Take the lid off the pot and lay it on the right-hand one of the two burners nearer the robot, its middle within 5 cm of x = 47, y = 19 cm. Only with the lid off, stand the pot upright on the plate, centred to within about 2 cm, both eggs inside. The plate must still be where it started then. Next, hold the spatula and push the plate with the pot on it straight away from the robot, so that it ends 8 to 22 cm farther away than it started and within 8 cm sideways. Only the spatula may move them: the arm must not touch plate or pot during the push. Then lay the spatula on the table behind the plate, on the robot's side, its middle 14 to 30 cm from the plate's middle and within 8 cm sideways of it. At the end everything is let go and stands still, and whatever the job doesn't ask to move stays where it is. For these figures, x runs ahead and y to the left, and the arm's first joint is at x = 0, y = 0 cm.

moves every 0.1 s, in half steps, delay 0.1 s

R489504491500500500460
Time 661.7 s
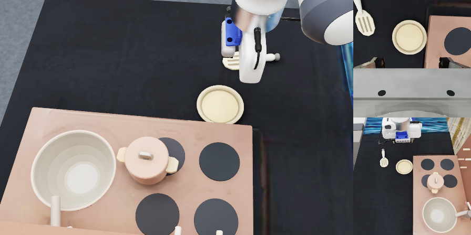C563 R541643359501600502506498600080e648540358

R478508482500500500460
R448520456500502500474
R418530431500504500493
R383542402498506500500
R359554386498506500500
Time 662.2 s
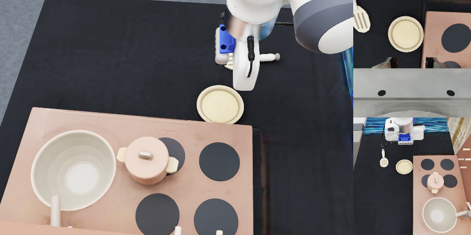C563 R535645352500600502506498600040e640542356

R344562377498508498500
R338564376498508498500
R336564378498508498500
R337560380498508500500
R348554391500508500500
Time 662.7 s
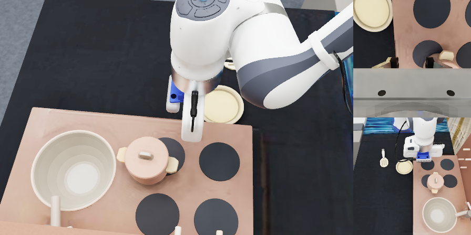C563 R509656330500600500510500600040e615551351

R361548402502508498500
R391534427502506498500
R417520447
R447506473
R471496489
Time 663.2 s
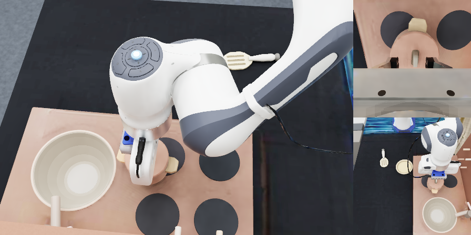C563 R491664316500600498512502599040e597563346

R486490495
R492488499
R496490498
R496492498
R496492498
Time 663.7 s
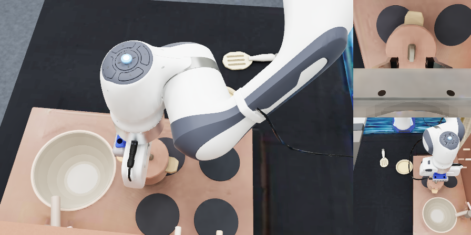C563 R490664315500600498512502599040e595565345

R496492498
R496492498
R496492498
R496492498
R496494498
R498496498
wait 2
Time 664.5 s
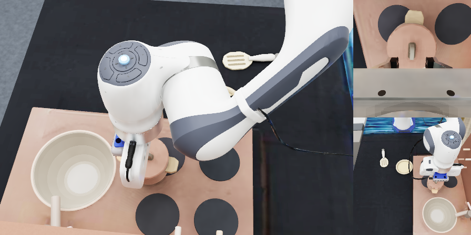C563 R489663315500600500513500599040e595565345

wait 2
R500518500
R498534500
R498554500
R496568500
R494564501
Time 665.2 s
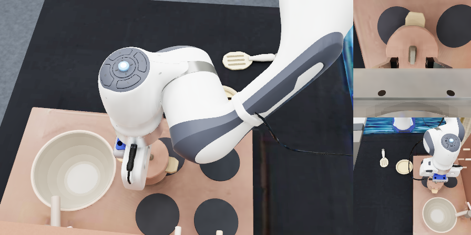C563 R490669315502600500513500599040e594567345

R494554501
R494530501
R494510501
R494498503
R496498502
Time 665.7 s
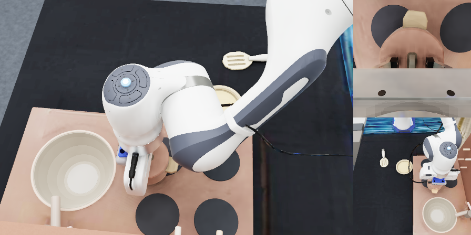C563 R490675315502600500513500599040e591570345

hold
hold
hold
hold
hold
R502502504
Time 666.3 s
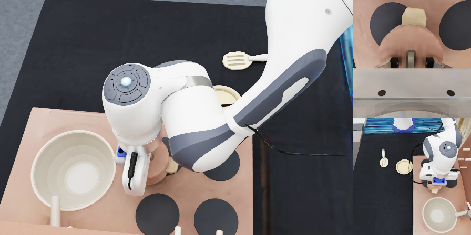C563 R489675315500600500513500599040e591570345

R504502504
R504502504
R504500502
R504500502
R504500502500500500460
R504500502500500500460
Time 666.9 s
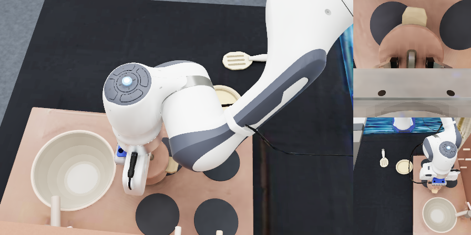C563 R489675315500600500513500599025e591570345

R504500502500500500475
R504498502500500500493
R504500500500500500493
R504500500500500500493
R506490501
R510480501
R510460501
R512442503
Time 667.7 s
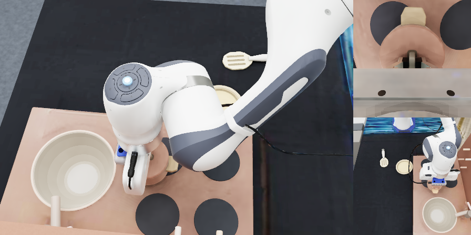C563 R489675315500600500513500599007e592570345

R512434503
R514434503
R516450503
R516468503
R516482501
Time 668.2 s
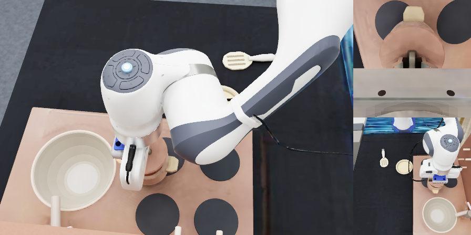C563 R488666315498600500513500599007e594567345

R514490501
R514490501
R510488499
R510488499
R508488499
R508488499
R508488499
R508488499
R508488499
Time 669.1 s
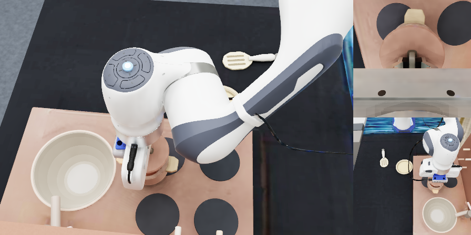C563 R489667316499600500513500599008e595566345

R508488499
R506492499
R504496498
hold
hold
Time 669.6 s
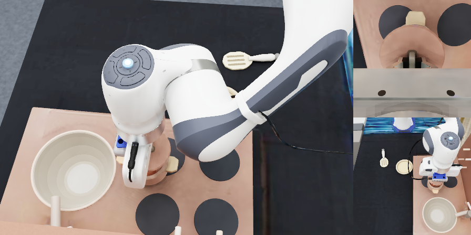C563 R490665316500600500513500599008e596565346

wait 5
R514500499
R530502499
R571502504
R607500506
R648496511
R678494516
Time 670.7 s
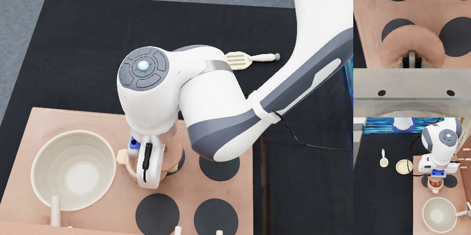C563 R501667316502600500513499599008e602560346

R682494518
R676498518
R634522514
R595548510
R549576504
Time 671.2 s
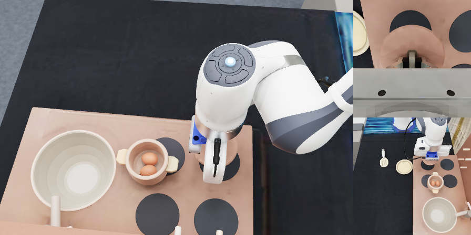C563 R530670320502600501513499599008e616549348

R518596498
R497596494
R485594493
R481576494
R479558494
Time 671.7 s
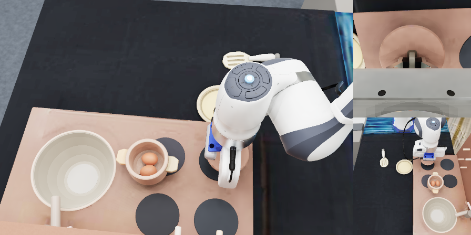C563 R535685320502600499514501599008e613551347

R475540494
R473528492
R473518492503498506493
R475512494503498506493
R477510494503498506493
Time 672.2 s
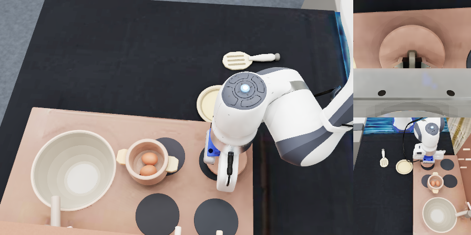C563 R535689320502600499514501599008e608554347

R478508496503498506493
R478508496503498506493
R478508496
R478508496
R477508494
R482510496
R488510495
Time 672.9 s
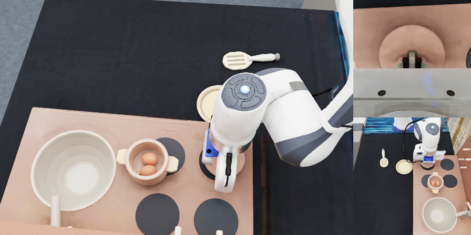C563 R533690320500600499514501599008e608555346

R490508499
R492506499
R492504501
R492502499
R494504499
R494504499
R494504501
R494504501
R494504501
R494504501
R494504499
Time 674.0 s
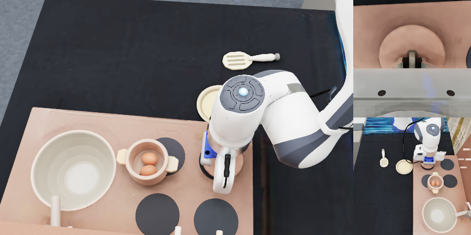C563 R533690320500600500514500599008e607555346

R494504499
R496502498
hold
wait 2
R498500500500500500533
R498500500500500500533
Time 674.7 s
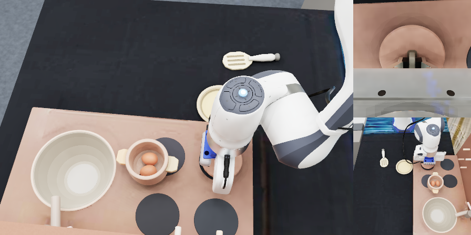C563 R532690319500600500514500599015e607555346

R498502500500500500524
R500502500500500500505
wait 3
R500488500
R500474500
R488444503
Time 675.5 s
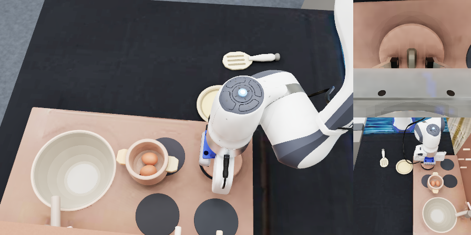C563 R532690319499600500514500599039e607555346

R480416506
R443410513502498498500
R410414522502496496500
R368430530500492496500
R341450536498490496500
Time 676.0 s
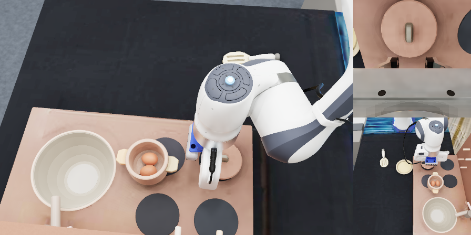C563 R520677320498600501514499599039e607555347

R334470535497490494500
R338486531497490494500
R373500519497492492500
R405504511495492492500
R446504503495494494500
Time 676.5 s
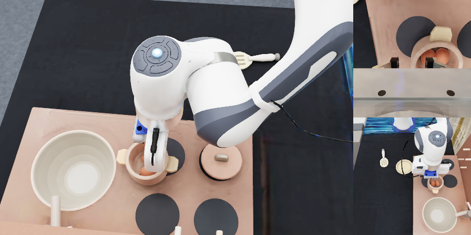C563 R494671326498600502511498599039e598562348

R474500500495494494500
R492494501495494494500
R500492500495494494500
R502490502495494494500
R502492502495494494500
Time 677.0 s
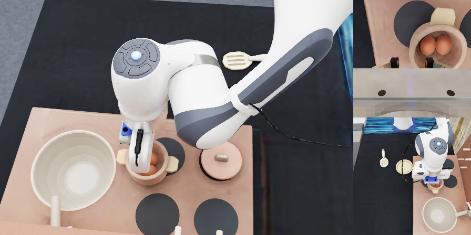C563 R490672326498600502510498599039e594566348

R504492502495496494500
R504494502495496494500
R504494502495496494500
R504494502495496494500
R504494502495496494500
R504494502495496494500
R502494500496496496500
R502494500496498496500
R502496496
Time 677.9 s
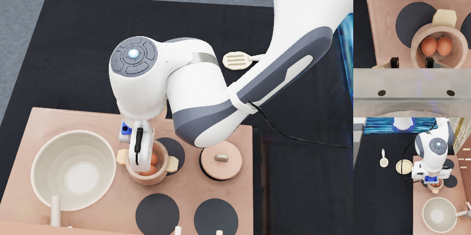C563 R490672327499600502509498600039e594566348

R501498494
R501500494
R501500494
R501500494
R501514494
R499530494
R499550494
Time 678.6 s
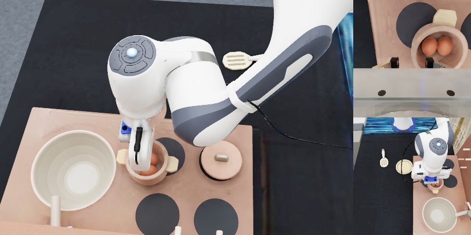C563 R490672327500600502508498600039e593567348

R498566496
R495564494
R493556495494500503500
R491534495494500505500
R492516497496500504500
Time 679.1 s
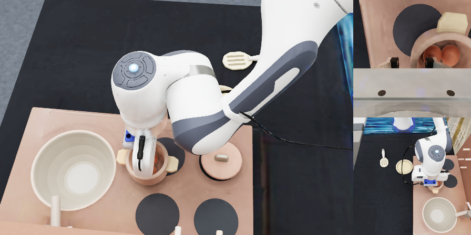C563 R491682327502600502508498600039e591570348

R492504497
R493498495
R496498496
R498500496
R498502496
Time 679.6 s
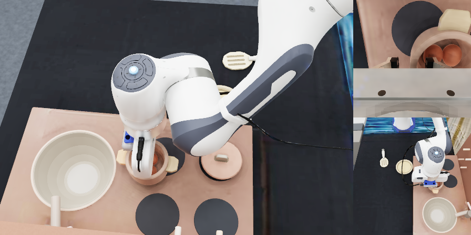C563 R490683327501600502508498600039e590571348

R498502496
R498502496
R498502496
R498502496
R498502496
R500502496
R502502498
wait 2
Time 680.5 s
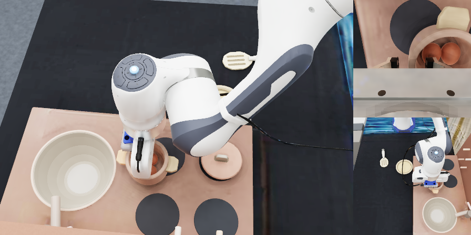C563 R490683326500600501508499600039e590571348

hold
R504502500498500500494
R504502500498500500494
R504502502500500500489
R504500502500500500489
R504500502500500500489
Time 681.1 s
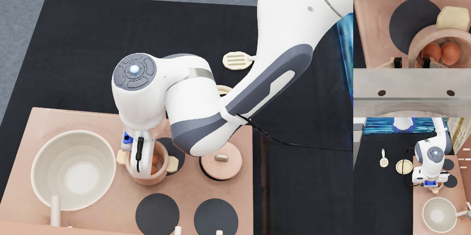C563 R490683326500600500508500600025e590571348

R504500502500500500489
R504500502500500500489
R504500502500500500491
R504500500500500500493
R504500500500500500494
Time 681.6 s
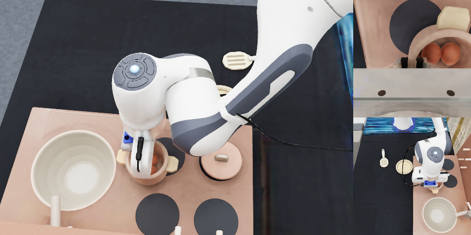C563 R490683326500600500508500600011e590571348

R504500500500500500495
R504500500500500500495
R504488500500500500504
R504476500
R504448500
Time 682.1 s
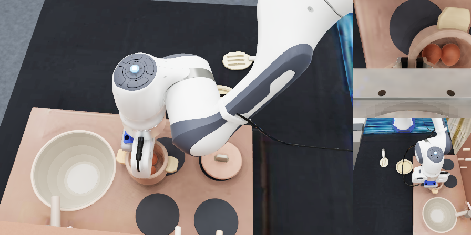C563 R490683326500600500508500600011e590571348

R504418500
R504406502
R506404501
R508428503
R510452503
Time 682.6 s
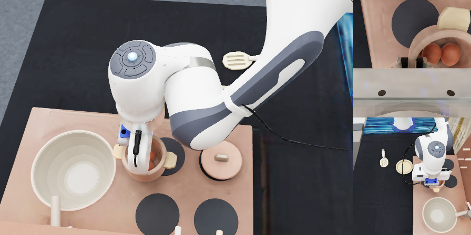C563 R489672326499600500508500600011e593568348

R510474503
R510484503
R508484501
R506480501
R504478502
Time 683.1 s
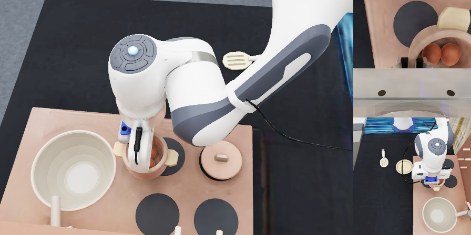C563 R490672326499600500508500600011e594566349

R502478502
R502478502
R502478502
R502478502
R502478502
R502480500
R502482500
R500488500
R500496500
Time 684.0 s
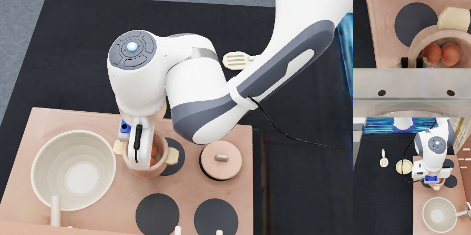C563 R490669326500600500508500600011e595565349

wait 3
R507502507
R513502515
R535502535
R555502553
R586502581
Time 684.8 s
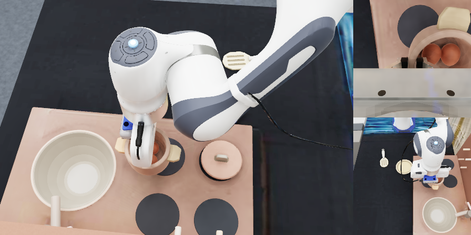C563 R493670330501600500508500600011e597563350

R608500603
R627500619
R638498626
R644496628
R644496626
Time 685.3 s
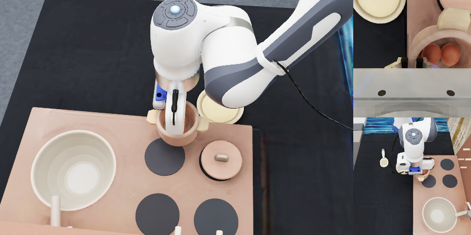C563 R512672351502600500508500600011e608554357

R635498616
R626498609501500506500
R598514584501500506500
R576528563501500506500
R543552534501500506500
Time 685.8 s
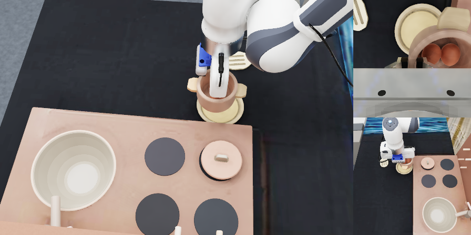C563 R534674371502600500508500600011e619547361

R521570514501500506500
R504574504
R494578503
R488568503
R486556503
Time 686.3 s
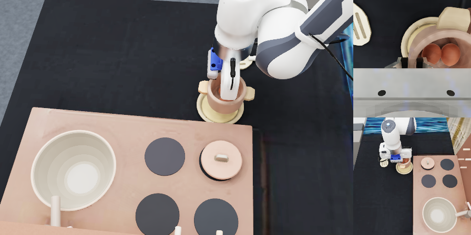C563 R539686373501600499508501600011e616549363

R484540503
R482530504
R480518504
R480512504
R482508504
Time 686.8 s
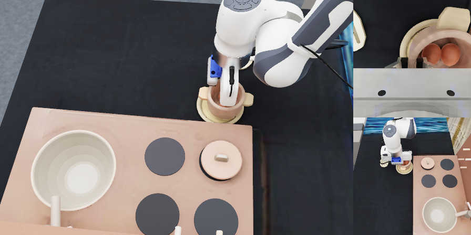C563 R539690372501600499508501600011e611552363

R482508504
R484508503
R484508503
R484508503
R484508503
R484508503
R486508503
R490508501
R494504501
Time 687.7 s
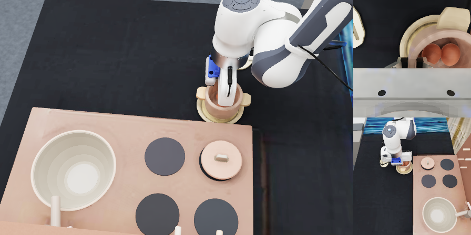C563 R537691373500600499508501600011e610552363

hold
hold
hold
hold
R500498498500500500529
R500498498500500500529
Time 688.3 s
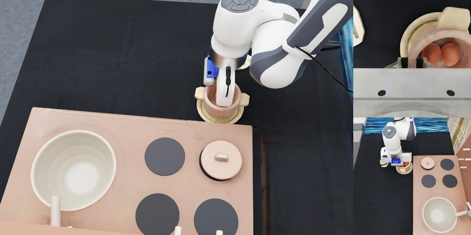C563 R536691373499600500508500600021e609553363

R502500498500500500518
R504500498
R506502499
R506502499
R506502499
R506488499
R506474497
R514442505
R523410510500498498500
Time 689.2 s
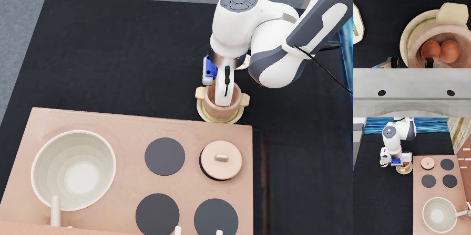C563 R535690373498600500508500600039e612552363

R553402533500494498506
R583404551500492498506
R621446575500490498500
R647484591500488496500
R657530598500486496500
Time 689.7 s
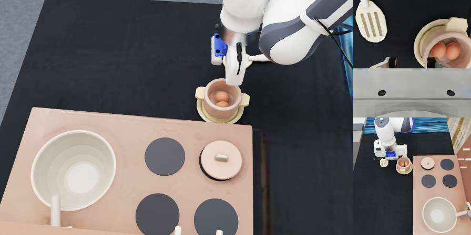C563 R545678383499600500502500600044e623546364

R653562599500486498500
R634574586500488500500
R619578576500490498500
R587564554500492498500
R562550537500494498500
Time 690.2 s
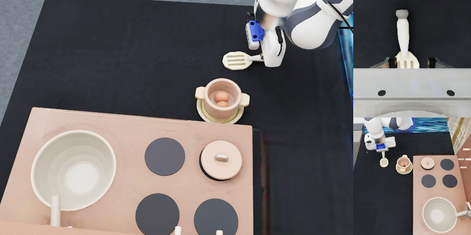C563 R569689401500600500495500600044e626545369

R534532517
R518516504
R510508495
R507504493
R507502493
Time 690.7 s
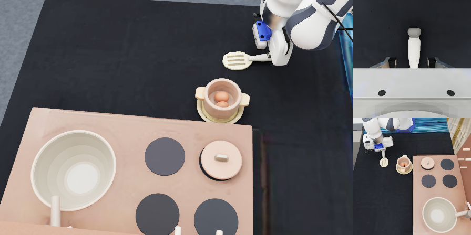C563 R572692404500600500493500600044e623547372

R507502493
R507502493
R507502493
R507502493
R507502493
R508502495
R506502497
R504500500
R504500500
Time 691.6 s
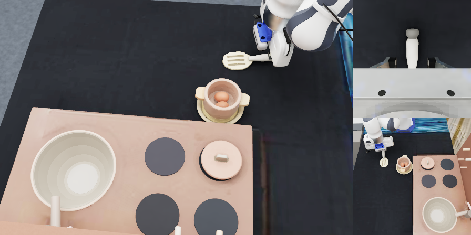C563 R573693403500600500493500600044e623547372

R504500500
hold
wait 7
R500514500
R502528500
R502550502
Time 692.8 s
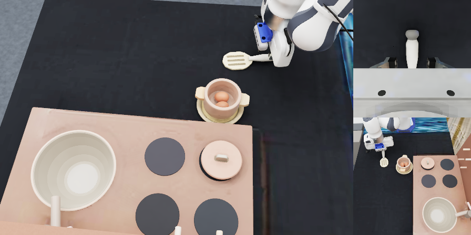C563 R573693403499600500493500600044e622548373

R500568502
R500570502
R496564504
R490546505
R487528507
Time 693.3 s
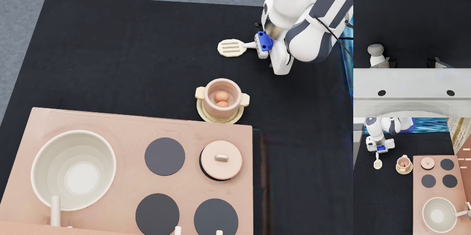C563 R575702402500600500493500600044e615552377

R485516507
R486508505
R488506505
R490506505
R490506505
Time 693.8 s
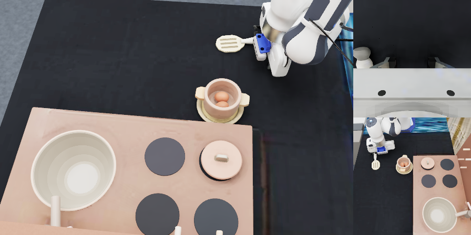C563 R574703403500600500493500600044e613553378

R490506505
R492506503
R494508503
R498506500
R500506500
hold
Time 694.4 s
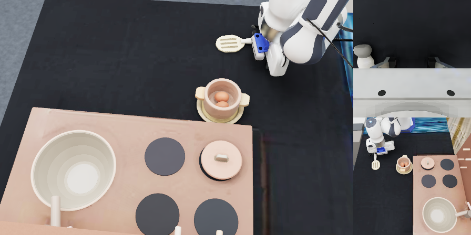C563 R573704403500600500493500600044e612554378

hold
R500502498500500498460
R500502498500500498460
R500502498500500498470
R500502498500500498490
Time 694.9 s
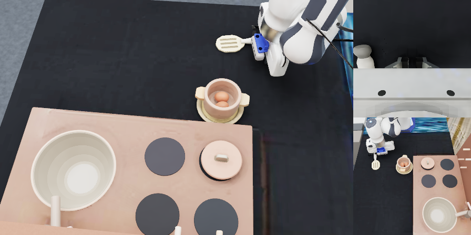C563 R573704403500600500493500600000e612554378

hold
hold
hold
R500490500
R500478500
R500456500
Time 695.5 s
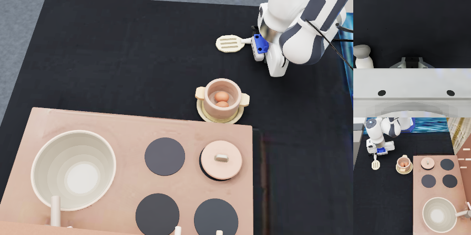C563 R573704403501600500493500600000e613554378

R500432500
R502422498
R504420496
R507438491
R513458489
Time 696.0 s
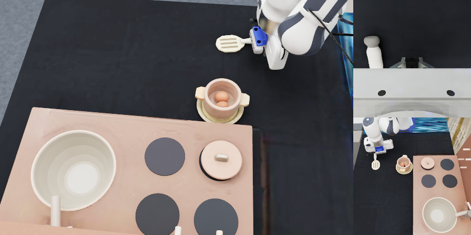C563 R571696405501600499493501600000e617550374

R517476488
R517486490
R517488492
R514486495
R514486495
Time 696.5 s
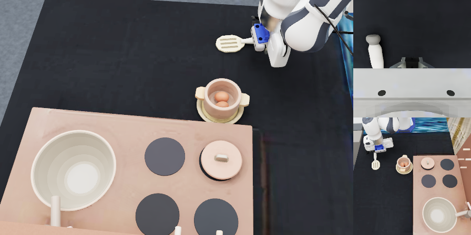C563 R572695404501600499493501600000e620548373

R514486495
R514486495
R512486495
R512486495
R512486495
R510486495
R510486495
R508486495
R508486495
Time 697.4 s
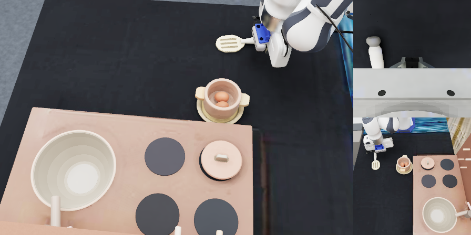C563 R572695404501600499493501600000e621548373

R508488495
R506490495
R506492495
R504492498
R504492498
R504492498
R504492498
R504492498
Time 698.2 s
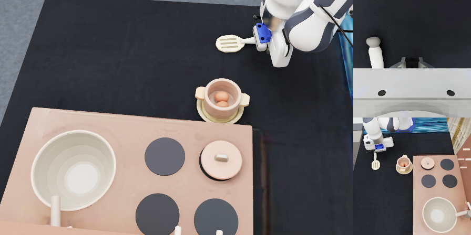C563 R573694404501600500493500600000e622548372

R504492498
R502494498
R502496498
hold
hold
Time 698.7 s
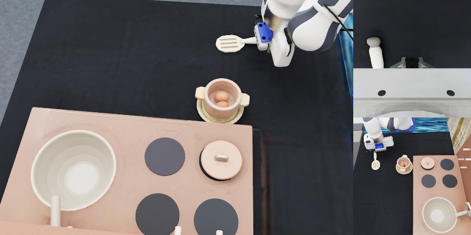C563 R573693403500600500493500600000e623547372

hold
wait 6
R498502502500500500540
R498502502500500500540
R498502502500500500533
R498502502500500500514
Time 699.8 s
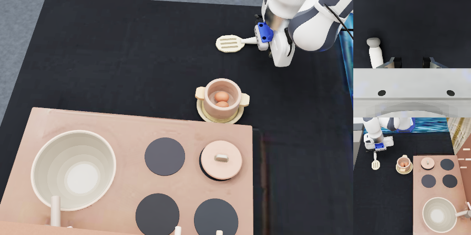C563 R573693403500600500493500600041e623547372

hold
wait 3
R495502516
R491502529
R482502566
R477504598
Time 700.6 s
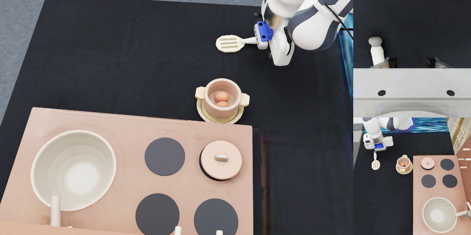C563 R572692405500600501494499600044e623547373

R477522602498496498500
R480542594
R487566559
R489582529
R489578507
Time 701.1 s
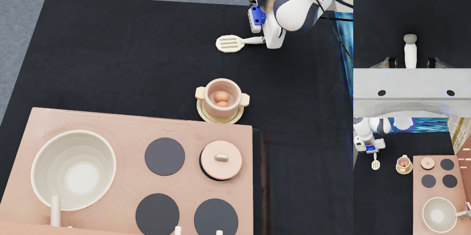C563 R571696420501600501493499600044e618551379

R488568501
R488546501
R490526505
R493512507
R493506507
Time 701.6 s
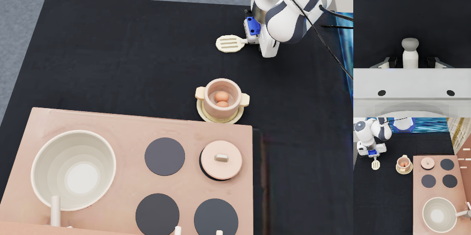C563 R570704419502600500493500600044e611556383

R494504505
R494506503
R496506502
R496506502
R496506502
R496506502
R496506502
R496506502
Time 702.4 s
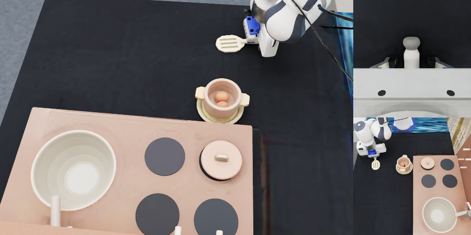C563 R569704419501600500493500600044e611556383

R498506502
R498506502
R498504502
hold
hold
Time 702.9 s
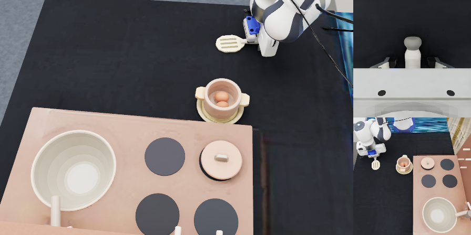C563 R569704420500600500492500600044e611557384

hold
R500502500500500500460
R500502498500500500460
R500502498500500500470
R500502498500500500479
R500502500500500500479
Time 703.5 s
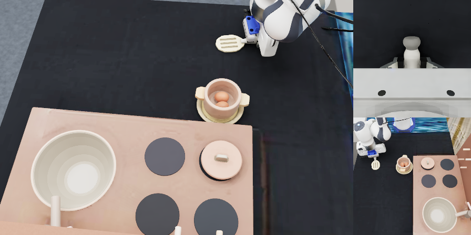C563 R569704420500600500492500600021e612556384

R500502500500500500479
R500492500
R500482500
R500458500
R500436500
R502426498
R506422495
R509438491
R513456487
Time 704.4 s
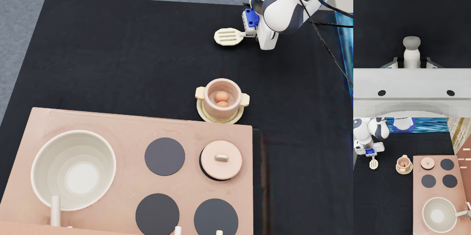C563 R567697422498600499493501600021e615553382

R517472484
R517480484
R517484486
R515482489
R515482489
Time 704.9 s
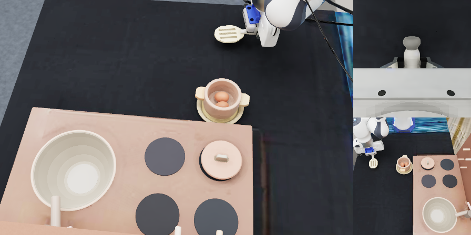C563 R567695421498600499493501600021e617552380

R513482491
R513482489
R513482489
R513482489
R513482489
R513482491
R511482491
R509484491
R507488493
R505490493
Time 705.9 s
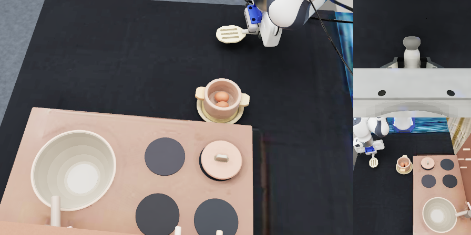C563 R568694420500600499492501600021e618551379

R504492496
R504492496
R504492496
R504492496
R504492496
R504492496
R504492496
R502494498
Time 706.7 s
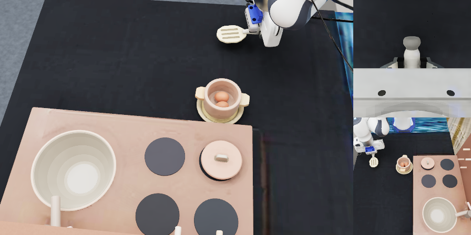C563 R569693420500600499492501600021e619550379

hold
hold
hold
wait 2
R500490500
R500478500
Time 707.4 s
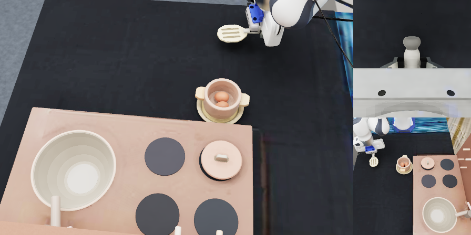C563 R569693420500600500492500600021e621549377

R500440500
R498404500
R499380488
R498368476
R500394438500504500490
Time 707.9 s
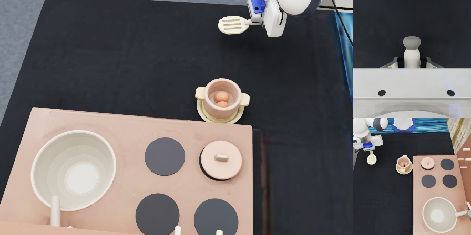C563 R568679420502600499493501600021e630545372

R504426405500508498490
R508462367499512494490
R510486342499512490490
R519496332499514488490
R529498331501514488490
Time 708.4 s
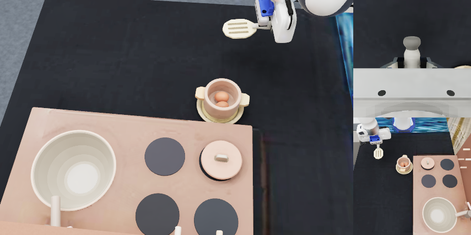C563 R570670397507600498500502600021e646540363

R542496338501516490490
R552492341499518490490
R564490346499520490490
R573488349497520490490
R571502369497518494490
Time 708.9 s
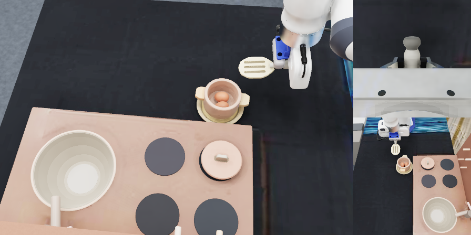C563 R581671367518598499511499599021e656540356

R564516390498516496490
R546556426498512498490
R526588452496508498490
R506610473494506501490
R492624483494506499490
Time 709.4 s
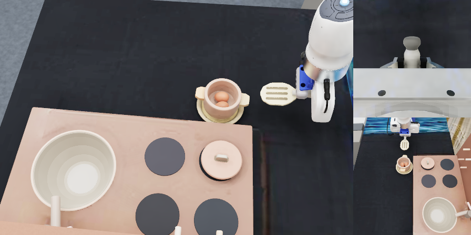C563 R591679354519598499517497599021e656541354

R483618485494504497490
R477608486494504497490
R475584488496504496490
R471564491496504498490
R473542494
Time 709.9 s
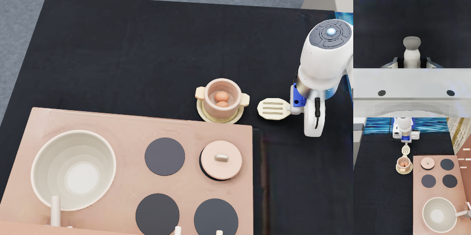C563 R592695353521598498518499598021e633542356

R476526498
R478516500
R480510500
R482508500
R482510500
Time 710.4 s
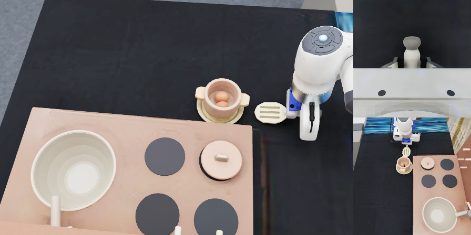C563 R591697352522598497518499598021e627544356

R482510500
R482510500
R482510500
R482510500
R486510501
R490510501
R496508500
R498506498
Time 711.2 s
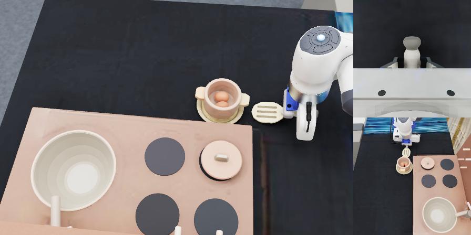C563 R589698353520598497519499598021e625545357

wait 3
R492504501
R484506501
R476508502
R472512504
R468512507
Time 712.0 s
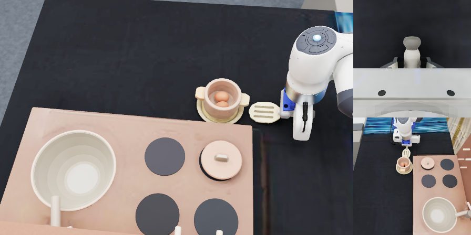C563 R586698353520598496519500598021e623546357

R467512509
R459510512
R453510514
R445508517
R437506518
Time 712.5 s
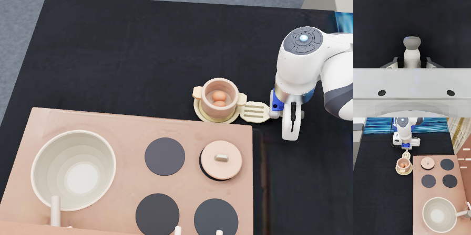C563 R579700354519598496519500598021e618548358

R433504518
R431504518
R431502518
R431502518
R431502518
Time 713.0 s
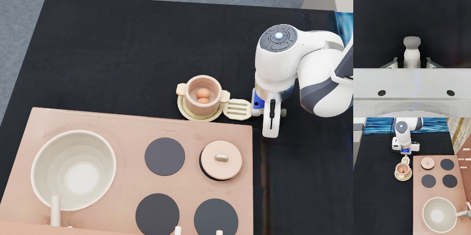C563 R568700356519598496519501598021e613550359

R431502518
R431502518
R431502518
R437500518
R445500517
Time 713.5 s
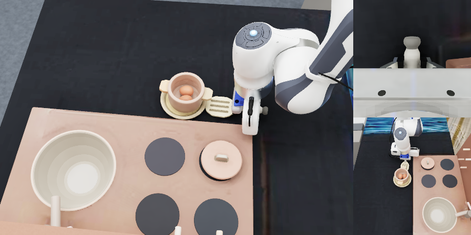C563 R556701358519598495520501598021e608553360

R463498513
R479498512
R491496509
R495496509
R497494508
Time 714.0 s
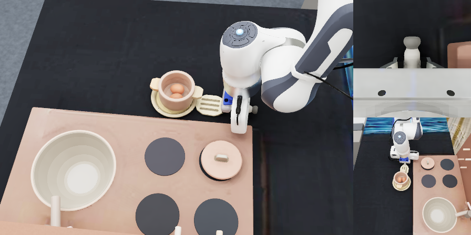C563 R552702359519598495520501598021e606555361

R497494508
R497494508
R497494508
R497494508
R497496506
R498496504
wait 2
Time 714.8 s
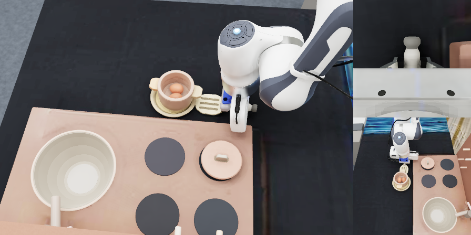C563 R551701360521598496519500598021e606555361

hold
R507492507
R516486517500498504490
R535476535501500508490
R555468553501500512490
R570474562501498514490
R580480561503498516490
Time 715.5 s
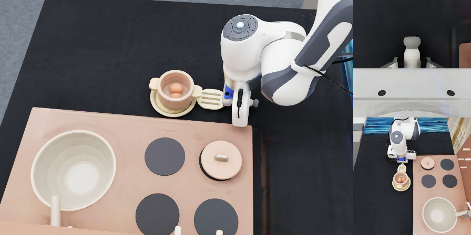C563 R554700366518598496519500598021e607554363

R566498538503498512490
R548512518501498510490
R528518499501498506490
R516520495
R510518495
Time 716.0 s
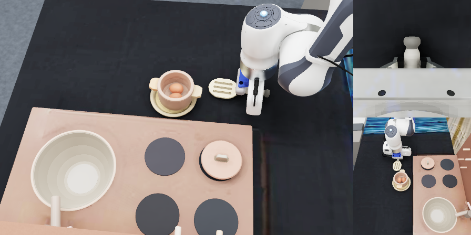C563 R561702372515599498520499598021e610553365

R508512495
R508508495
R506504495
R506504495
R506504495
R506504495
R506504495
R508502495
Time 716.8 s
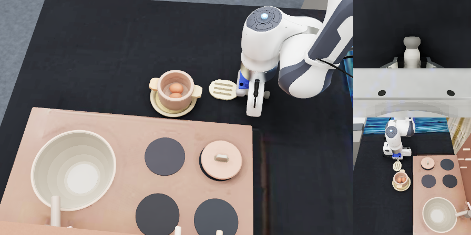C563 R562704372514599498520500598021e608554365

R508502495
R508500495
R508500495
R508500495
R508500495500498500524
R508500495500498500524
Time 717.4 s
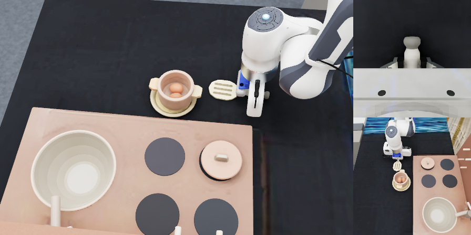C563 R562704372513599498519500598025e608554365

R508500495500498500519
R506500495
R506498495
R504498496
R504498496
R502486496
R500476498
R502444498
R504412498
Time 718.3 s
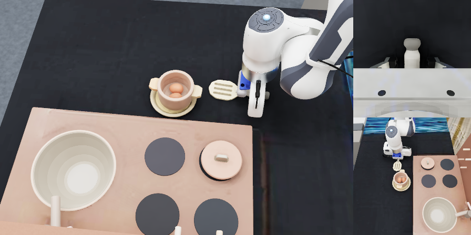C563 R562704372513599498518500598044e611552365

R518384496
R532366493
R537380493
R539404492
R534438493
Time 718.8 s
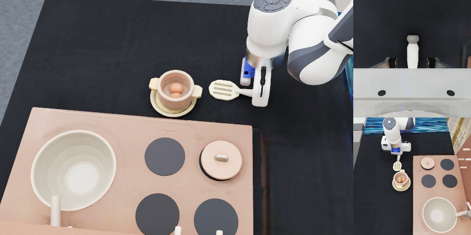C563 R563687372513599498518499598044e624546362

R524464494
R518482494
R512488495
R510488495
R508488495
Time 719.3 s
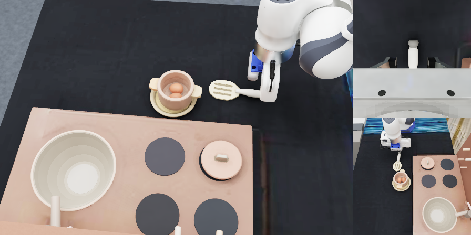C563 R566684371513599499518499598044e631543361

R508488495
R508488495
R508488495
R506488495
R506488495
R504488496
R504488496
R504490496
R504490496
R504490496
R504490496
R504490496
R502490496
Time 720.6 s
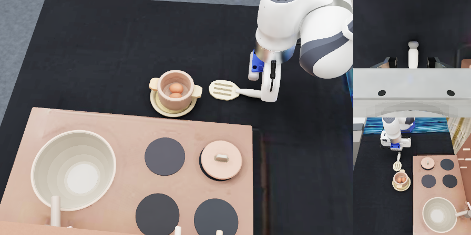C563 R566683371513599498518499598044e632543361

R502492496
R502496496
R502500496
R500502496
R500502496
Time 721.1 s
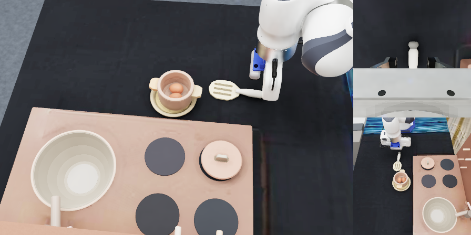C563 R566682371513599499518499598044e633542361

R498502496
R498502496
R498502496
R498502496
R498502496
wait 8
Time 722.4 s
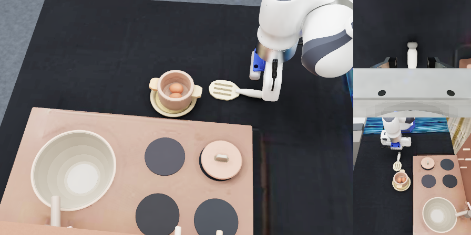C563 R566682371513599498518500598044e633542361

hold
hold
hold
hold
hold
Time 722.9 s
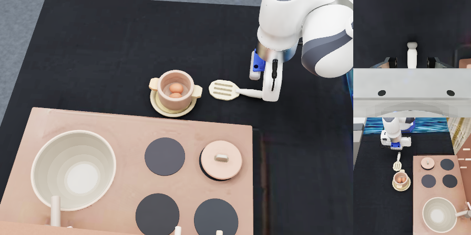C563 R566682371513599498518500598044e633542361

hold
hold
hold
hold
hold
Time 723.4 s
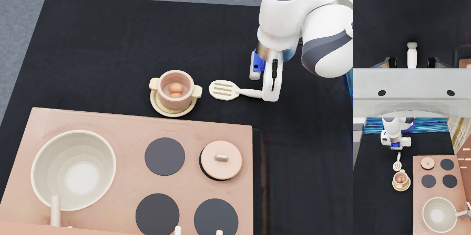C563 R566682371513599498518500598044e633542361

done
